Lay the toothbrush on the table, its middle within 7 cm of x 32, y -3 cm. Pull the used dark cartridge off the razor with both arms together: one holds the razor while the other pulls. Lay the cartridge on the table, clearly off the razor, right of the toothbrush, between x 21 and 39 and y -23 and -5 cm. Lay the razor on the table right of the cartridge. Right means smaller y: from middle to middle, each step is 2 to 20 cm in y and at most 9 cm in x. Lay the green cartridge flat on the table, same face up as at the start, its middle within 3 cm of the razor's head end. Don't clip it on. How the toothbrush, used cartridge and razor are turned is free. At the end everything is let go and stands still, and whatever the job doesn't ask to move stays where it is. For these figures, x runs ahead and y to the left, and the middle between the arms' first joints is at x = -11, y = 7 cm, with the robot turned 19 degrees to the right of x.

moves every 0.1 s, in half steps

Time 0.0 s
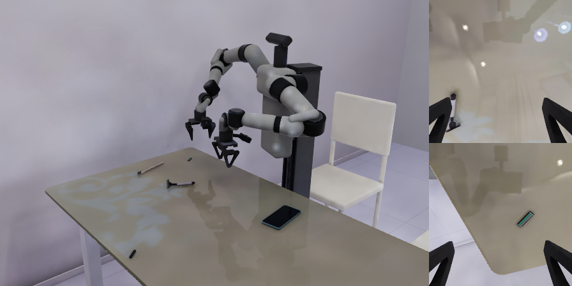C520 R484669743502600500406502465089e514581812 L511665658497600502537503407089e589610622

R487502495498506499500 L490504503
R480508491496512499500 L483508507500502500500
R445512476493528502492 L459518513500506500495e454520509
R428522465490538498493 L438522518500508500495e433522514
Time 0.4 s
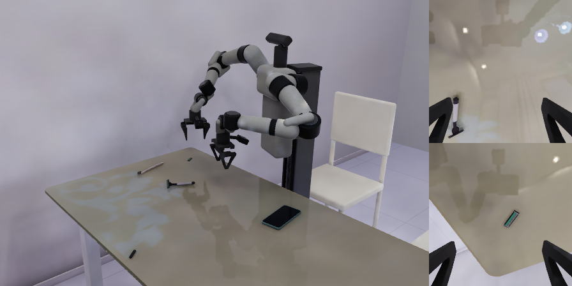C520 R475669740500600496402499478084e510585810 L507669660499600502534502406086e584614624

R406526455487546500488e454564456 L413524524499510502491
R402530447485550499492e455574448 L397524531499514504494
R397528444485552501487 L396532541499514502491e388526545
R398528442483552500492 L397534543500514500494e387508548
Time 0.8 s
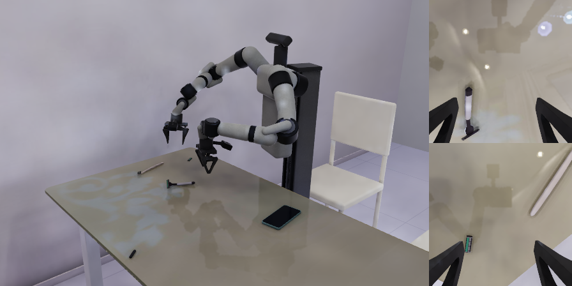C520 R451671730493599487401495515067e501599798 L489677665501600500526499404074e565621632

R405534444484550498488 L395524536501514503492
R405536444484550498493 L398522540501514503495
R419530447485542499491 L421524542502512501494
R433526455488534498495 L437518539504510501500e428480546
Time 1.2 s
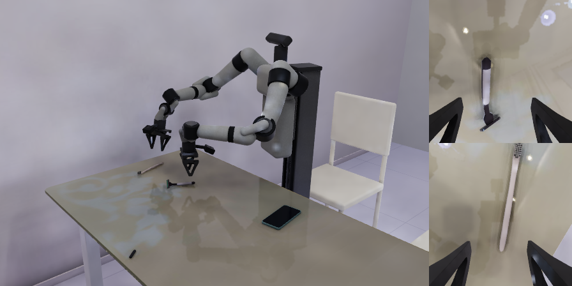C520 R431675720487597479412498547054e496612783 L472683670500600499518499402066e547622642

R457520472494524498495 L458510527504506501500e450468527
R473514482496516499500 L469500508
R490508492498506499500e495496483 L483498505
R496508501e497494497 L495502509
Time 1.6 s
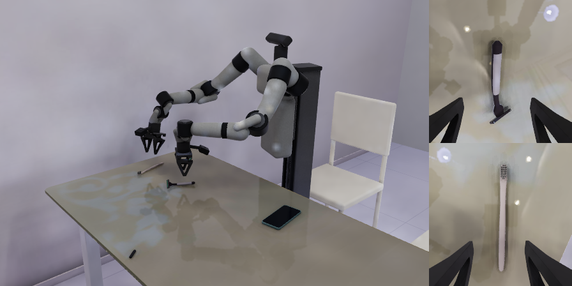C520 R426677716486596477417501555051e495615775 L467683672499600498516498401065e541618645

R501506504 L499502504
R498504506
R500506506 L499504502
R500506506 L499502504
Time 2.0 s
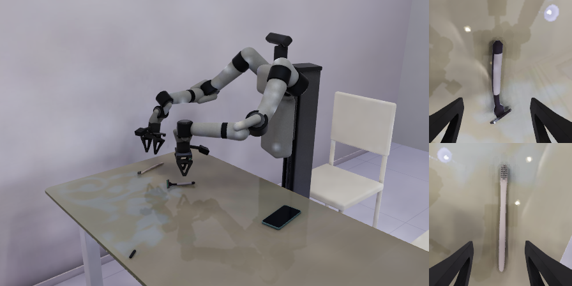C520 R426677717486596477416501555051e495614775 L467683672499600498516498401065e541618645

R501506504
R501506503
R501504503
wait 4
R499512497500502500495 L504512501500504500490
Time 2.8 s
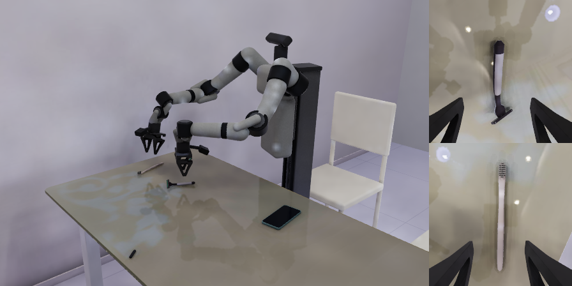C520 R426677717486597478417500555050e495614775 L467683672499600499516499401063e541619646

R499526497500502500495 L506520500500504500490
R496554494500504500485 L514544503501506498473
R495576492500504500487 L518558502501508498479e504516506
R500574494498504499491 L515556505501506498489e502512507
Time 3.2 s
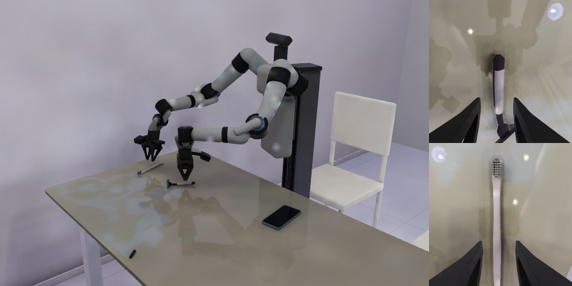C520 R425688717485597479418500557032e496618771 L469692673500600500511500401032e541622647

R502558494 L506542500
R498536495 L499526497
R497524497 L499518502
R497512497 L499512502
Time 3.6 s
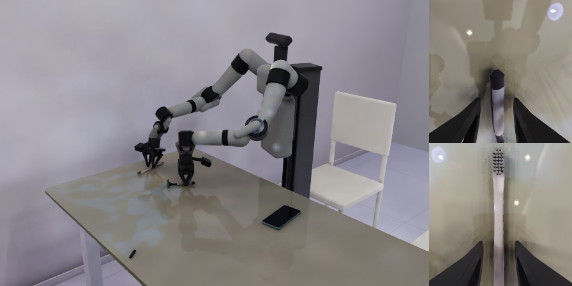C520 R425695717485596478418500557031e497621769 L469697673500600500511500401032e541624649

R498510499 L500510500
R498506499 L500504500e498488495
Le498486495
hold
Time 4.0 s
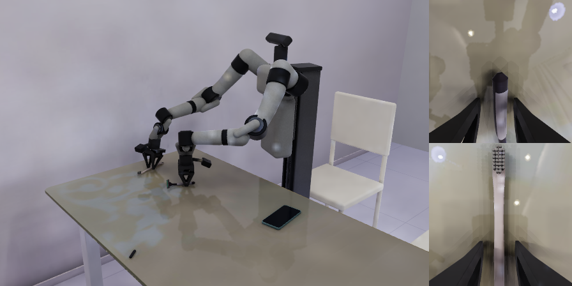C520 R425696717485596478418500557031e497621769 L470698673500600500510500401032e541623649

L499502496
L499502497
hold
hold
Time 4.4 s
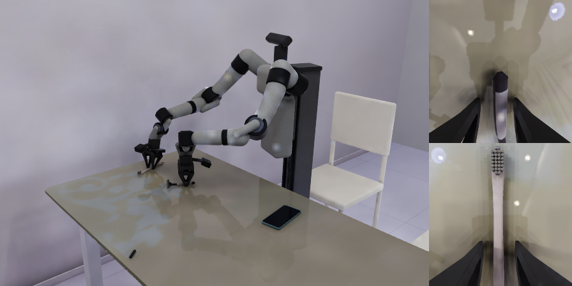C520 R425696716485596478418500557031e497622769 L469698673500600500511500401032e541623649

hold
R500500500500500500469 L501500498498500499467
R500500500500500500469 L501500498498500499467
R500500500500500500484 L500500500500500500481
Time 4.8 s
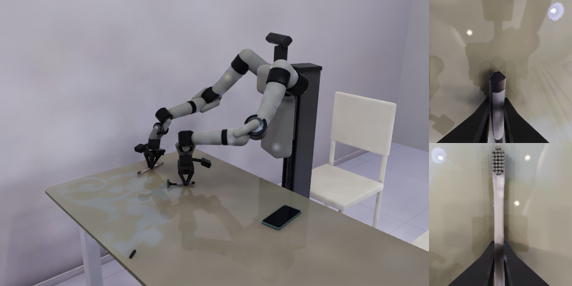C520 R425696716485596478418500557009e497622769 L469698673500600500511500401013e541623649

R500500500500500500493 L500500500500500500487
R501500498500500500493 L500500500500500500487
R500500500500500500493 L500500500500500500487
R500484500 L500484500
R500470500 L500470500
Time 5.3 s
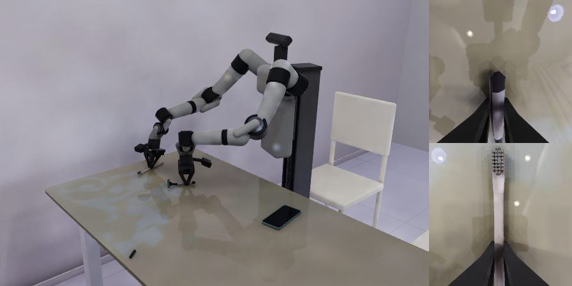C520 R425696716485596478418500557008e497621769 L470697674501600500511500401013e542622647

R516458486501482498493 L516448485490500509490
R533458478501464498493 L527426472482500519490
R551468459500442500493 L572446443468502531490
R559482453500428500493 L601474415453502541490
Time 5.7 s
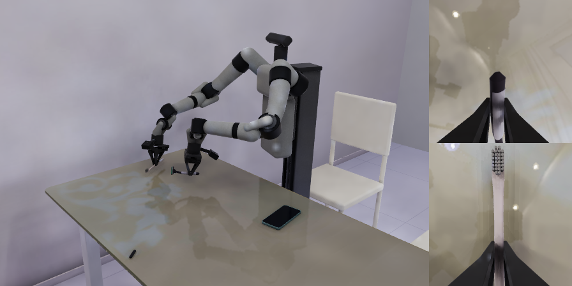C520 R433690709492596475405500530008e496616774 L476684668482597485511487402013e556617636

R568494454503422499493 L629496413446502542490
R564492457502422501493 L636502418449502541490
R561486454499424502493 L612494432457502536490
R566490454500424500493 L595496443464502528490e595430477
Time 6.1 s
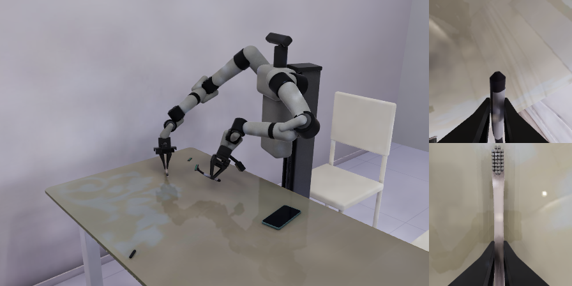C520 R447690699506596474403499475008e495609776 L499682654455577455518459411013e585612625

R568494454503422499493 L562498463476500519490e552438487
R568494452503422499493 L539494474485502512490
R568494448502422501493 L505488485493502508490
R570494449502422501493 L502496501
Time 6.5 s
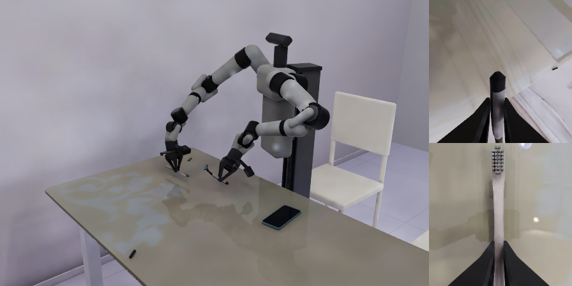C520 R460689689519596481431499428008e494607771 L505681649449569448522451415013e591604624

R573496450502422501493 L501500504e490480498
R571496451502422501493 Le485476499
R563498455502428501493 L491490495
R557500459502434501493 L484486496
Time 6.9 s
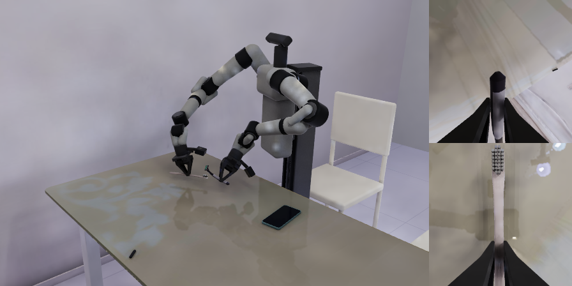C520 R473689679525596492477498403008e494608762 L506682649450569448521452415013e590601623

R537518473504458499493 L497498503
R521534484504480499493 Le485478501
R508534496502494501493 Le483474500
R507530505 L492492493
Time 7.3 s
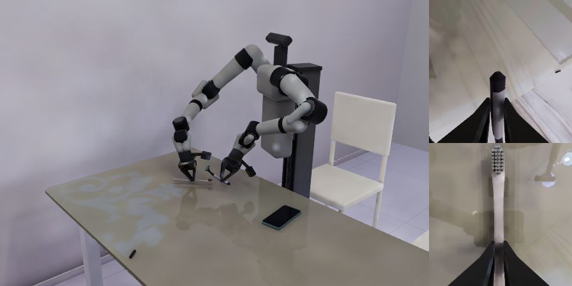C520 R477694676525597497491500400008e495610755 L506682649450570449521452415013e589599624

R501518503 L492494497
R501514503 L506506502
R503506497500500500521 L507506505e489482502
R501500496500500500521 Le489482500
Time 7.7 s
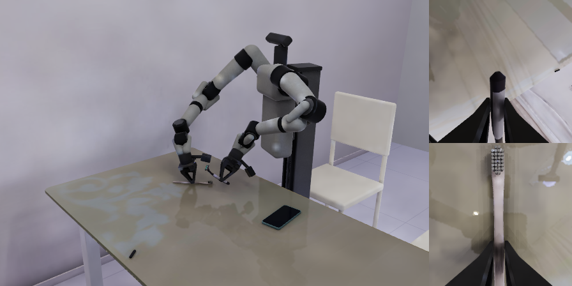C520 R477696677525597498491500400018e496611754 L507682650450570449521452415013e588598624

R501500498500500500517 L495494496
R498500499 L494496498
L504504501
L504504501
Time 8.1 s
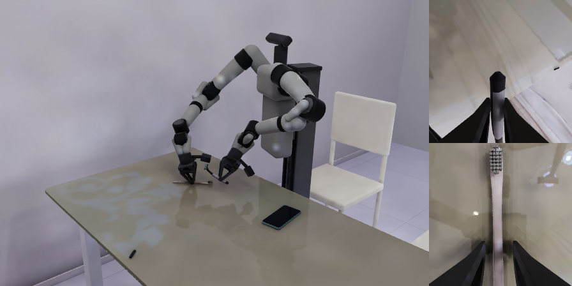C520 R477696677525597498491500400027e496611754 L505681649449569449521452415013e587597624

hold
hold
hold
R500484500500500500505
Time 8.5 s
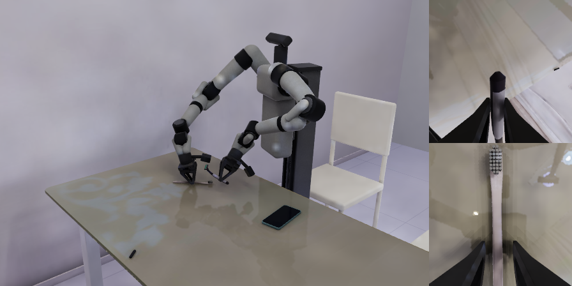C520 R477696676525597498491500400028e495611754 L506681649449569449521452415013e587597624

R499470502500500500505
R503432491503500499514
R499404485506504500512
R505386457508504501513 Le489482502
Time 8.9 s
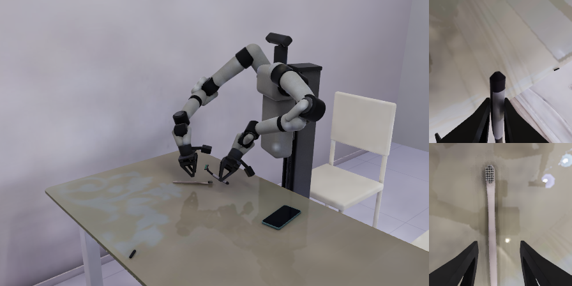C520 R478683674526596499490502401043e494606754 L506682650450570449521452415013e587596624

R510386438510506502508 Le487480502
R519384420510506502511 L492492497
R522384415510504502508e512426419 L492492499
R539422423509504499505e520436420 L505502504
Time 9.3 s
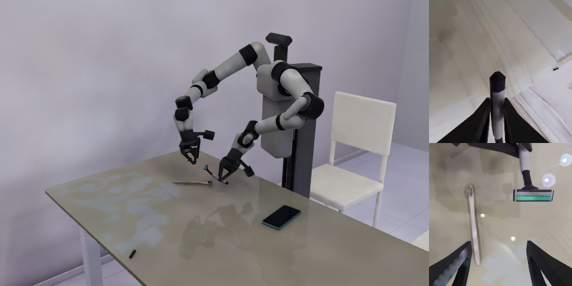C520 R481662658526597503486507401054e495596743 L505681649449569449521452415013e585594624

R550458433508504501500 L506502502
R550490456507500498500 L503500499e489482502
R535500474506500500500 Le486480503
R513502494e511480483 L495498496
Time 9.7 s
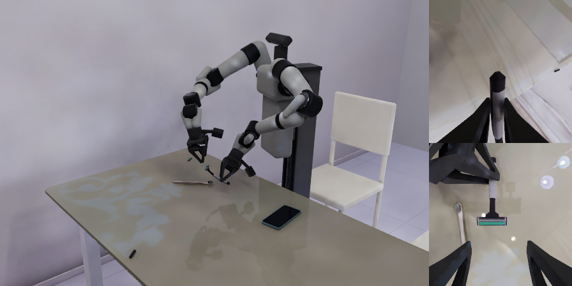C520 R490658649526596506485510402055e499591734 L506682649450569449521452415013e584593624

R503504503e505480491 L494498498
R497498501 L504504501
R498494499
R501496498 L504502499
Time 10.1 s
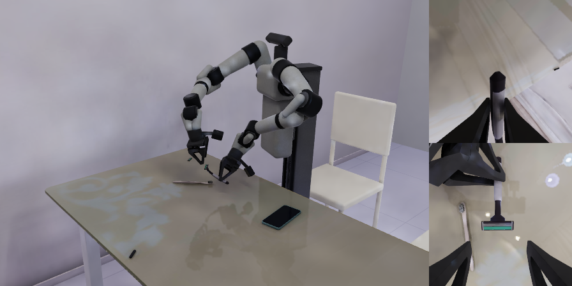C520 R489659650525596508484512402055e499590733 L506681649449569449521452415013e584592624

hold
hold
hold
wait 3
R506512502
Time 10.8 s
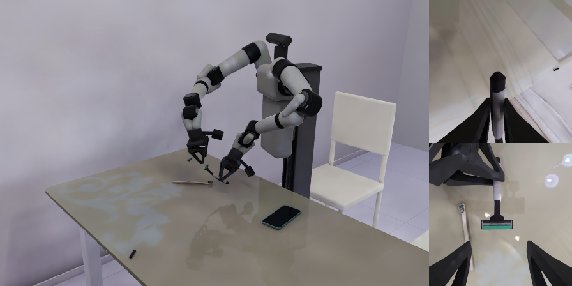C520 R489659650526596507484512402055e499590733 L506681649449569449521452415013e584592624

R511524504
R516536508
R516540508
R510538508e505500493
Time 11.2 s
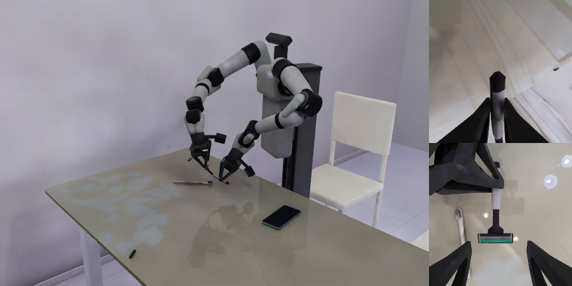C520 R492664650526596507485511402055e499591733 L506681649449569449521452415013e584592624

R506532506e507494492
R498516506502500501460
R503498497498498499460
R506498496498498499460
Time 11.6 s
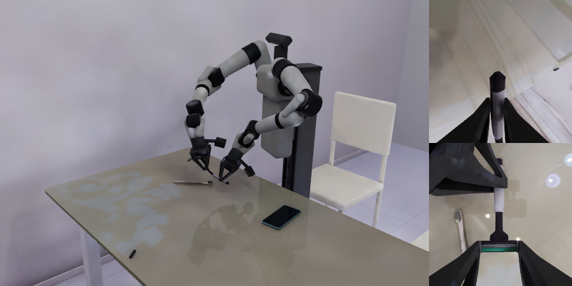C520 R492668651526596507484512402038e500591733 L506681649449569449521452415013e584592624

R503500499501500498464
R503500499501500498464
R505500498500498500464
R505492498
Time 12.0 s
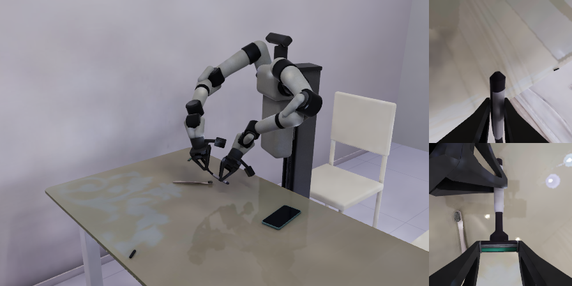C520 R492668651526596507484512402038e500590733 L506681649449569449521452415013e584592624

R501486498
R499470497
R497458497
R495460496
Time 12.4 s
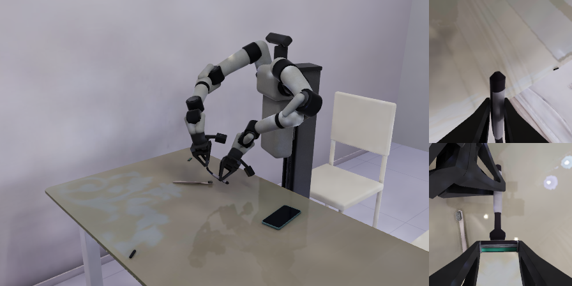C520 R493662650526596507485511402038e500588733 L506681649449569449521452415013e584592624

R491474501e507470492
R494488504e506478494
R489496502
R494500500
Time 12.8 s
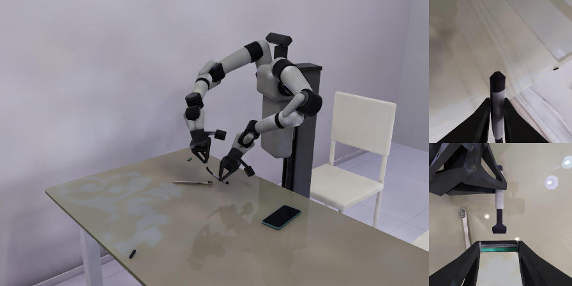C520 R492659650526596507485512402038e501585732 L506681649449569449521452415013e584592624

R496502501
R495502502
R495502502
R496502501
R497500501
R497500501
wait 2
R492498510
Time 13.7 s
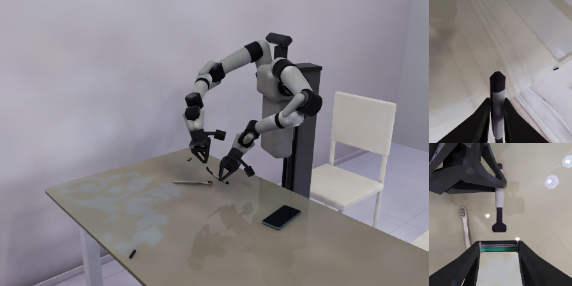C520 R492660650526596508484512402038e500585733 L506681649449569449521452415013e584592624

R482496521499500502490
R461502550497498508490
R442508573495496513490
R439540593496496516490
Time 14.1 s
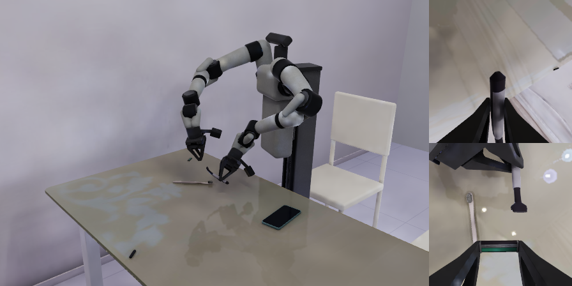C520 R485661660520598505487508401038e497583741 L506681649449569449521452415013e584592624

R442564600496498516490
R452578602496498516490 Le489488502
R453578600496498516490 Le488486504
R456578599497496514490 L492496499
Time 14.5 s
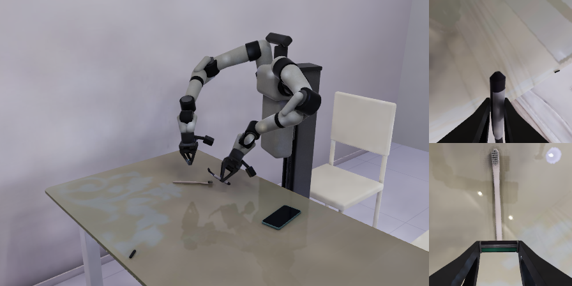C520 R474674678507600502489503401038e495583754 L506682649450570449520452415013e583591625

R460580598498496512490 L492494499
R468572582497498509490 L503504503
R475566568497498509490 L504504499
R489558536
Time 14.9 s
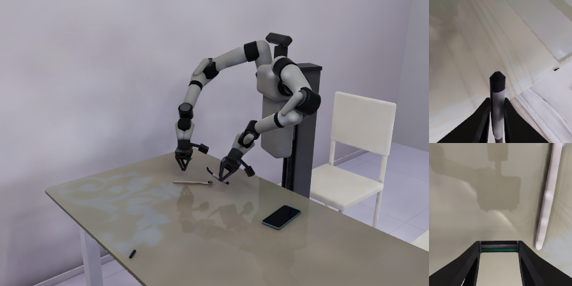C520 R467688693499600500490499400038e494586762 L506681649449569449521452415013e583590625

R500556517
R505544504
R510534502 Le490490503
R509522499 Le490488503
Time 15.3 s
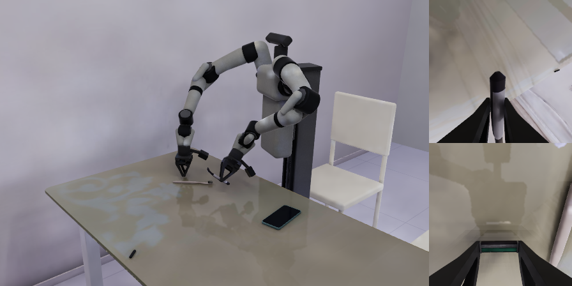C520 R466695694499600499490499400038e494591761 L507682650450570449521452415013e582590625

R506518500 L494496498
R504512501501498498516 L494496500
R506508502501498498516
R504504501501500498514
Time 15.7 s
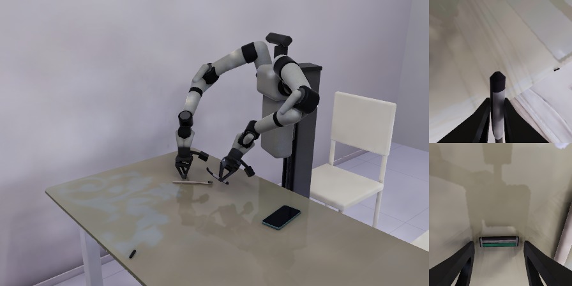C520 R467696694499600500491500400050e494592761 L506681649449569449521452415013e581589625

R504502499
R504504501
R504504501
R504502501
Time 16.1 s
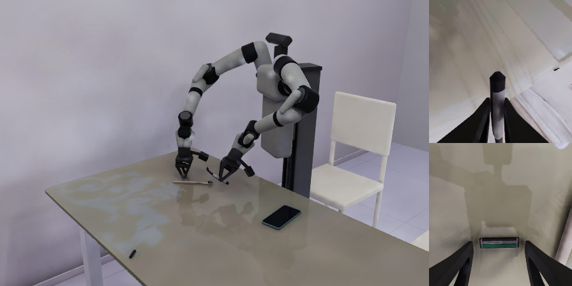C520 R467696694499600500491500400051e494592761 L506682649449569449521452415013e581589625

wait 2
R500488500 L493500512505498498490
R500474500 L485502524509498493490
R501452520500502500500 L458500551519496483490
R494434545501506503500 L442500571526496475490
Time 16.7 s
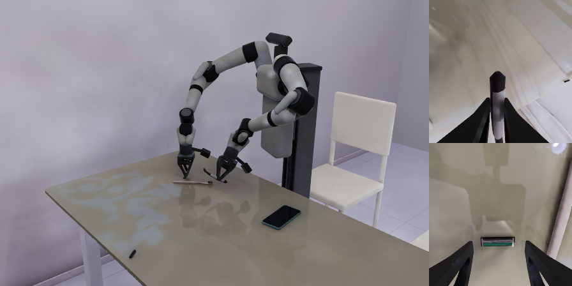C520 R469691695501600498492498400051e494588764 L502683656458579456520460410013e575592626

R487456593503512503500 L423496595534496472490
R484482626503518503500 L423502606537494469490
R487498640501520503506 L420504609537494469490
R491498635502520501506 L423508613537496469490
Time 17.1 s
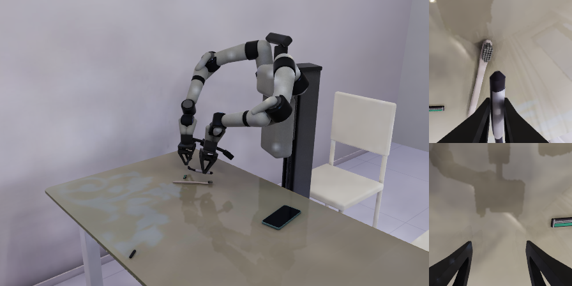C520 R469689718501600501483501402054e497579779 L487684676480595477519481404013e556600632

R493494625499518502506 L423510613528498476490
R489492624499518504500e535472579 L424512615521500484490
R494496611499516502500e535480568 L431518620518502485490e417560589
R496496592499512502500 L429520615518500485490e421554601
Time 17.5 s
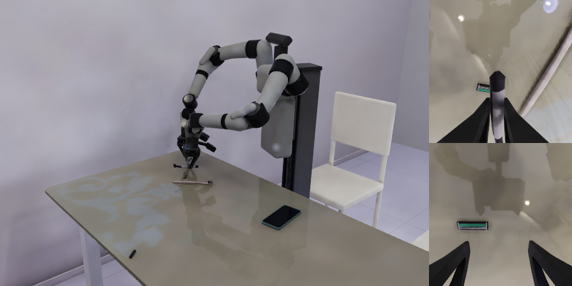C520 R468688741500600500471500404058e503574792 L470687696492599491520492402013e539610647

R501498562500508500500 L437518603516498485490
R500496536 L448516596516500486490
R495494515 L469528561509502493490
R494496506 L486542533
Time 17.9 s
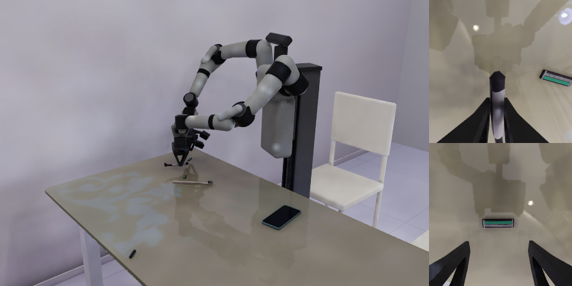C520 R468688747501600500469500405058e505573795 L461692711499600499521499402013e528614663

R496496505 L501542509
R497496503 L504532499
R497496503 L502516501
R495498502 L499508504
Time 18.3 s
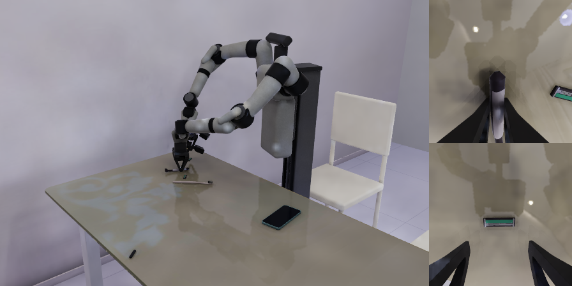C520 R468688747500600500469500405058e505573795 L461698711500600499521499402013e527617666

R497498501 L501506503
hold
L503504499
L503504499
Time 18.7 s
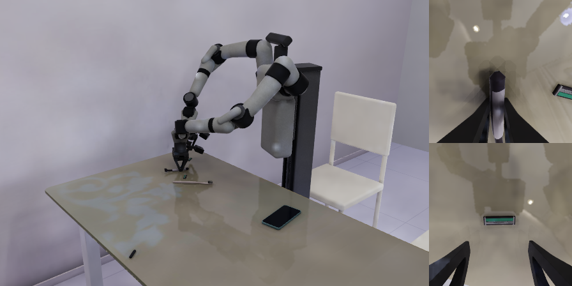C520 R468688747500600500469500405058e505573795 L461698711499600499521499402013e527617667

L504504499
L503504499
hold
L503502499
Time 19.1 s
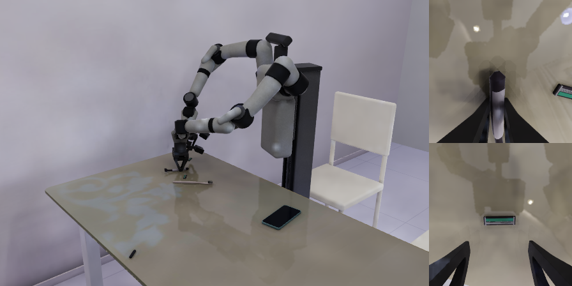C520 R468688747500600500469500405058e505573795 L461698711499600499520499402013e527617667

L503502499
hold
R505510498 L502500501500500500519
R512520496 L502500501500500500519
R513534494 L500500500500500500517
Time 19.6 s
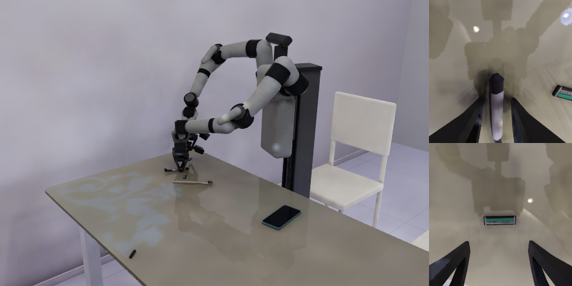C520 R468689747499600500469500405058e505574795 L461698711500600499520499402029e527617667

R513544494
R512540496 L499486502
R504530501 L499472502
R500520500 L509440486
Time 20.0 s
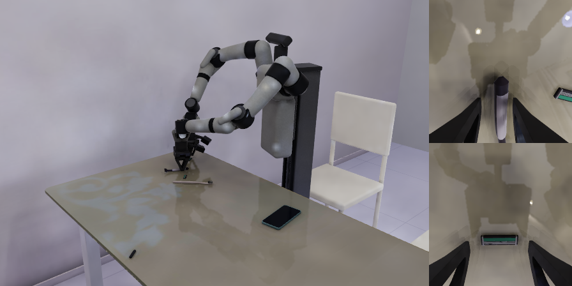C520 R470695747500600500470500405058e503577794 L463695712501600501520500402030e529616664

R501516498 L515416469
R501510496 L545430433497498503506
R499506497 L573458405495498502506
R499504497 L592480387494498498508
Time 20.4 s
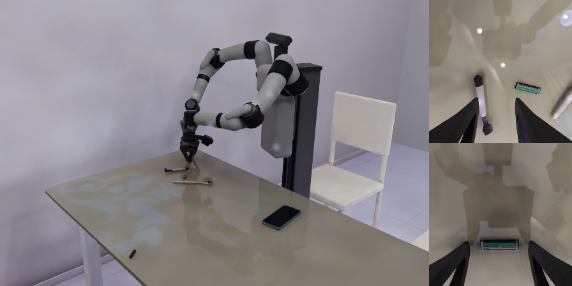C520 R470696747500600500470500405058e503578794 L474683703500600501518501402036e538610648

R499504497 L590480386494496498505
R499502497 L571476409496496501506
R499504497 L560476428
L540484453
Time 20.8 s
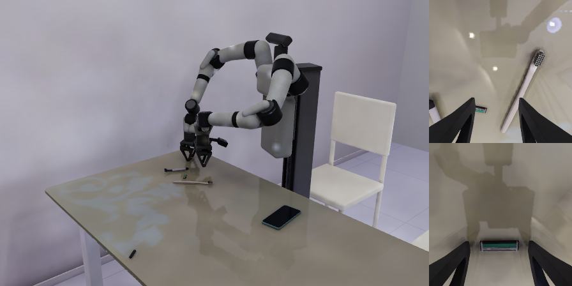C520 R470696747500600500469500405058e503578794 L489680687501600499519499402042e551604634

L525488466
L506492483
L501492496
L498494499
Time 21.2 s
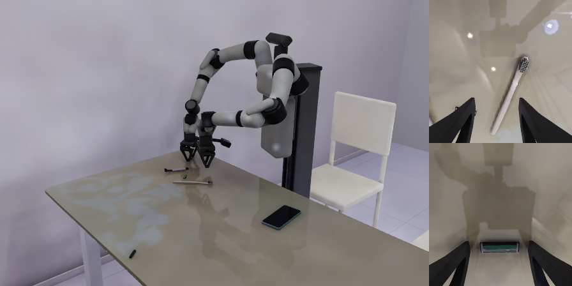C520 R470697747500600500469500405058e503579793 L491679684501600499520499402042e554601632

L497494501
L498494499
L498494499
L498496499
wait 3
R499502502
R497504501
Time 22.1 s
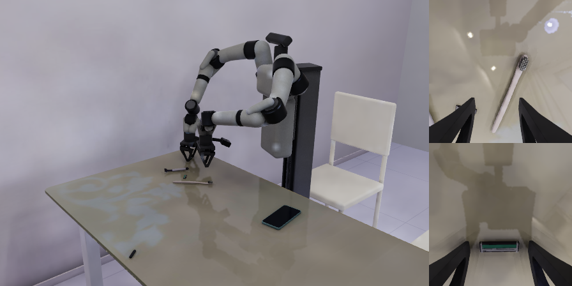C520 R470697747500600500469500405058e503579793 L491679684500600499520499402042e554601632

R498502499500500500460
R501500498500500500460
R500500500500500500460
R500500500500500500464
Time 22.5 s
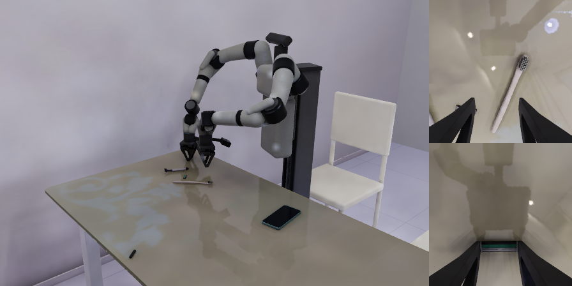C520 R470697747500600500469500405037e503579793 L491679684500600499520499402042e554601632

R502500501500500500464
R502500501500500500464
R502488501
R502474501
R492454482500492500490
R473438469500488500490
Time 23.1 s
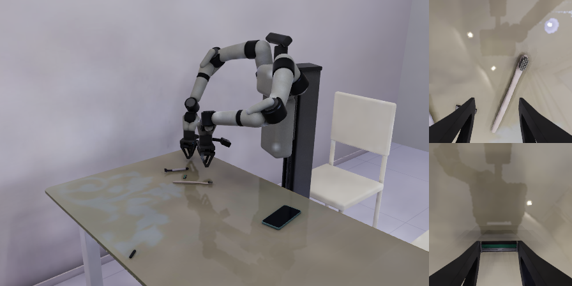C520 R469692744500600500472500404037e503577792 L491679684500600499520499402042e554601632

R449454435500478500490
R431476409500468500490
R430494394500464500490
R445508395503462499490
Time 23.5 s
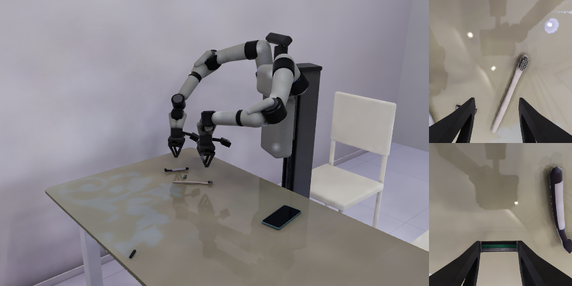C520 R454686727498600499492498400037e497580780 L491679684500600499520499402042e554601632

R447514400503464497490
R443514399501464496490
R454514411501470498490
R470518423501474496490
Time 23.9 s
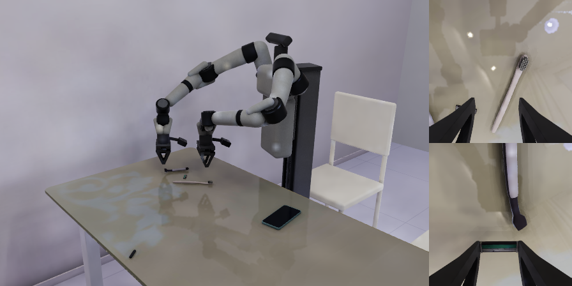C520 R440687710498600500513500401038e493590759 L491679684500600499520499402042e554601632

R489516443499480496490
R500512460499488496490e505524438
R508508477499492497490e502514477
R504506499
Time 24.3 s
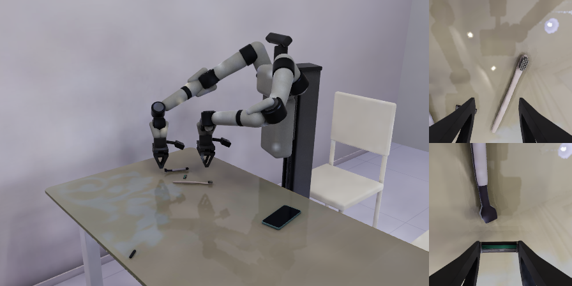C520 R439689703499600499521499402038e494595746 L491679684500600499520499402042e554601632

R504504506
hold
hold
R497498503
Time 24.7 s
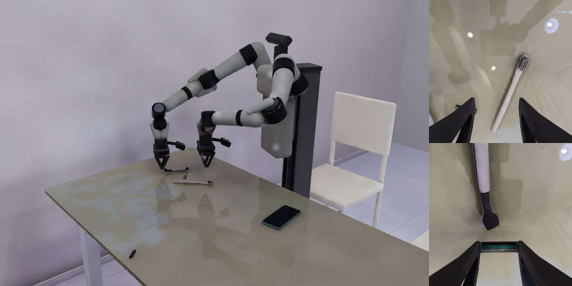C520 R440689703500600499521499402038e494596746 L491679684500600499520499402042e554601632

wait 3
R497508503
R494518504
R497530508
R509542505
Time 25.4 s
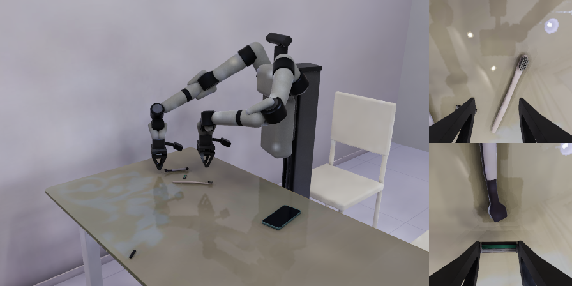C520 R437692705498600498519499402038e493598747 L491679684500600499520499402042e554601632

R511536504
R512526502
R506516500
R503510499
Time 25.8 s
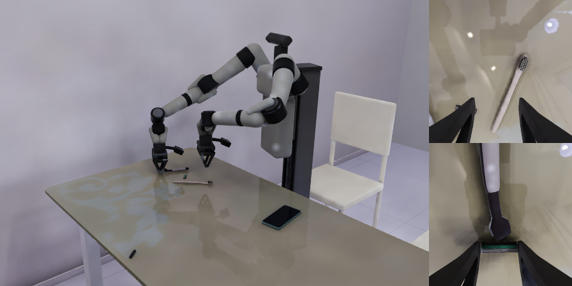C520 R437696705499600498519498402038e493602748 L491679684500600499520499402042e554601632

R504508499503498499516
R505504498503498499516
R505502498503498499515
R505502498
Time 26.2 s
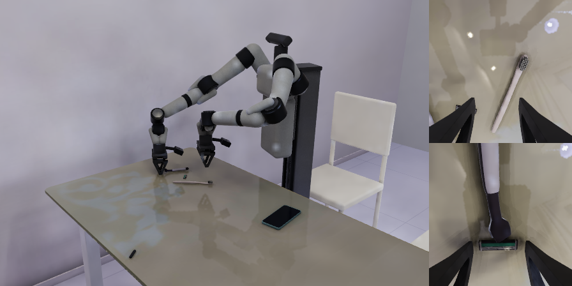C520 R438696705500600499519499402052e493603748 L491679684500600499520499402042e554601632

R504502499
hold
hold
R502486501
R501472498
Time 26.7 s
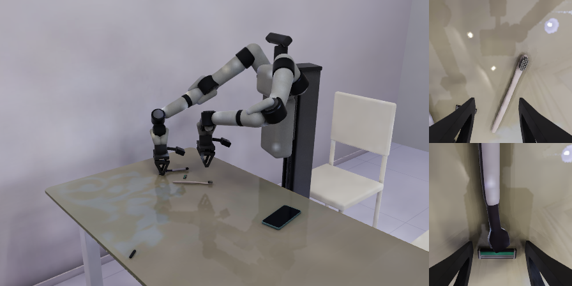C520 R440697705501600501522500402052e493602747 L491679684500600499520499402042e554601632

R496442505
R491442507e499448521
R486418514498504506500e495440556
R501424545
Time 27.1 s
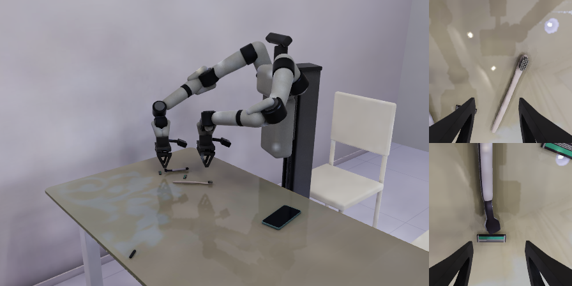C520 R443686705502600499523498403052e494593752 L491679684500600499520499402042e554601632

R506434572502504505500
R499454568502504505500
R496468545
R496484518
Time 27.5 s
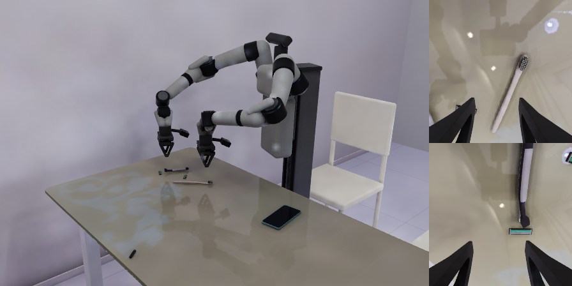C520 R444678716500600500522500402052e494583764 L491679684500600499520499402042e554601632

R498492506
R493496502
R496496501
R494496500
R494496500
R496496499
hold
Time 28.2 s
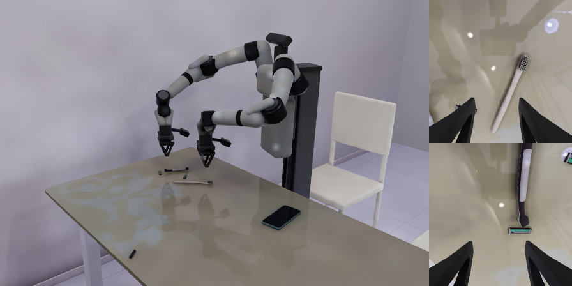C520 R444678716500600500522500402052e494583765 L491679684500600499520499402042e554601632

hold
hold
hold
hold
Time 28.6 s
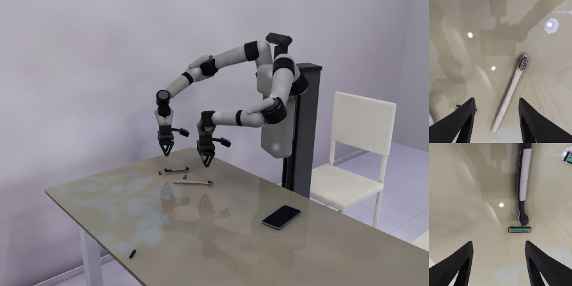C520 R444678716500600500521500402052e494583765 L491679684500600499520499402042e554601632

hold
hold
hold
hold
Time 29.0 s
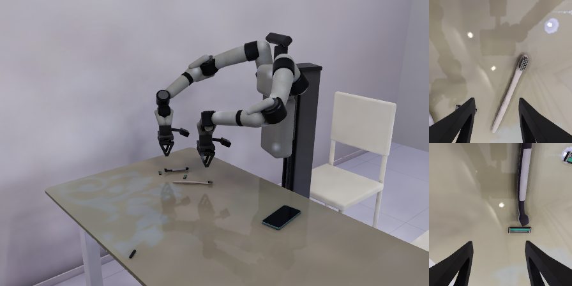C520 R444678716500600500521500402052e494583765 L491679684500600499520499402042e554601632

hold
hold
hold
hold
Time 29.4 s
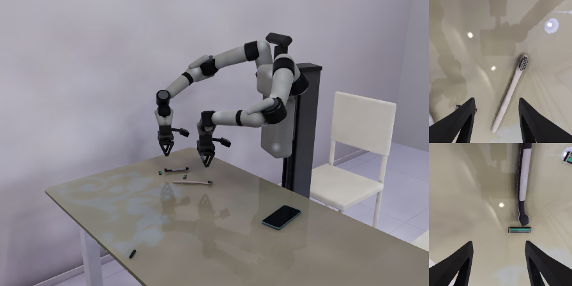C520 R444678716500600500521500402052e494583765 L491679684500600499520499402042e554601632

done
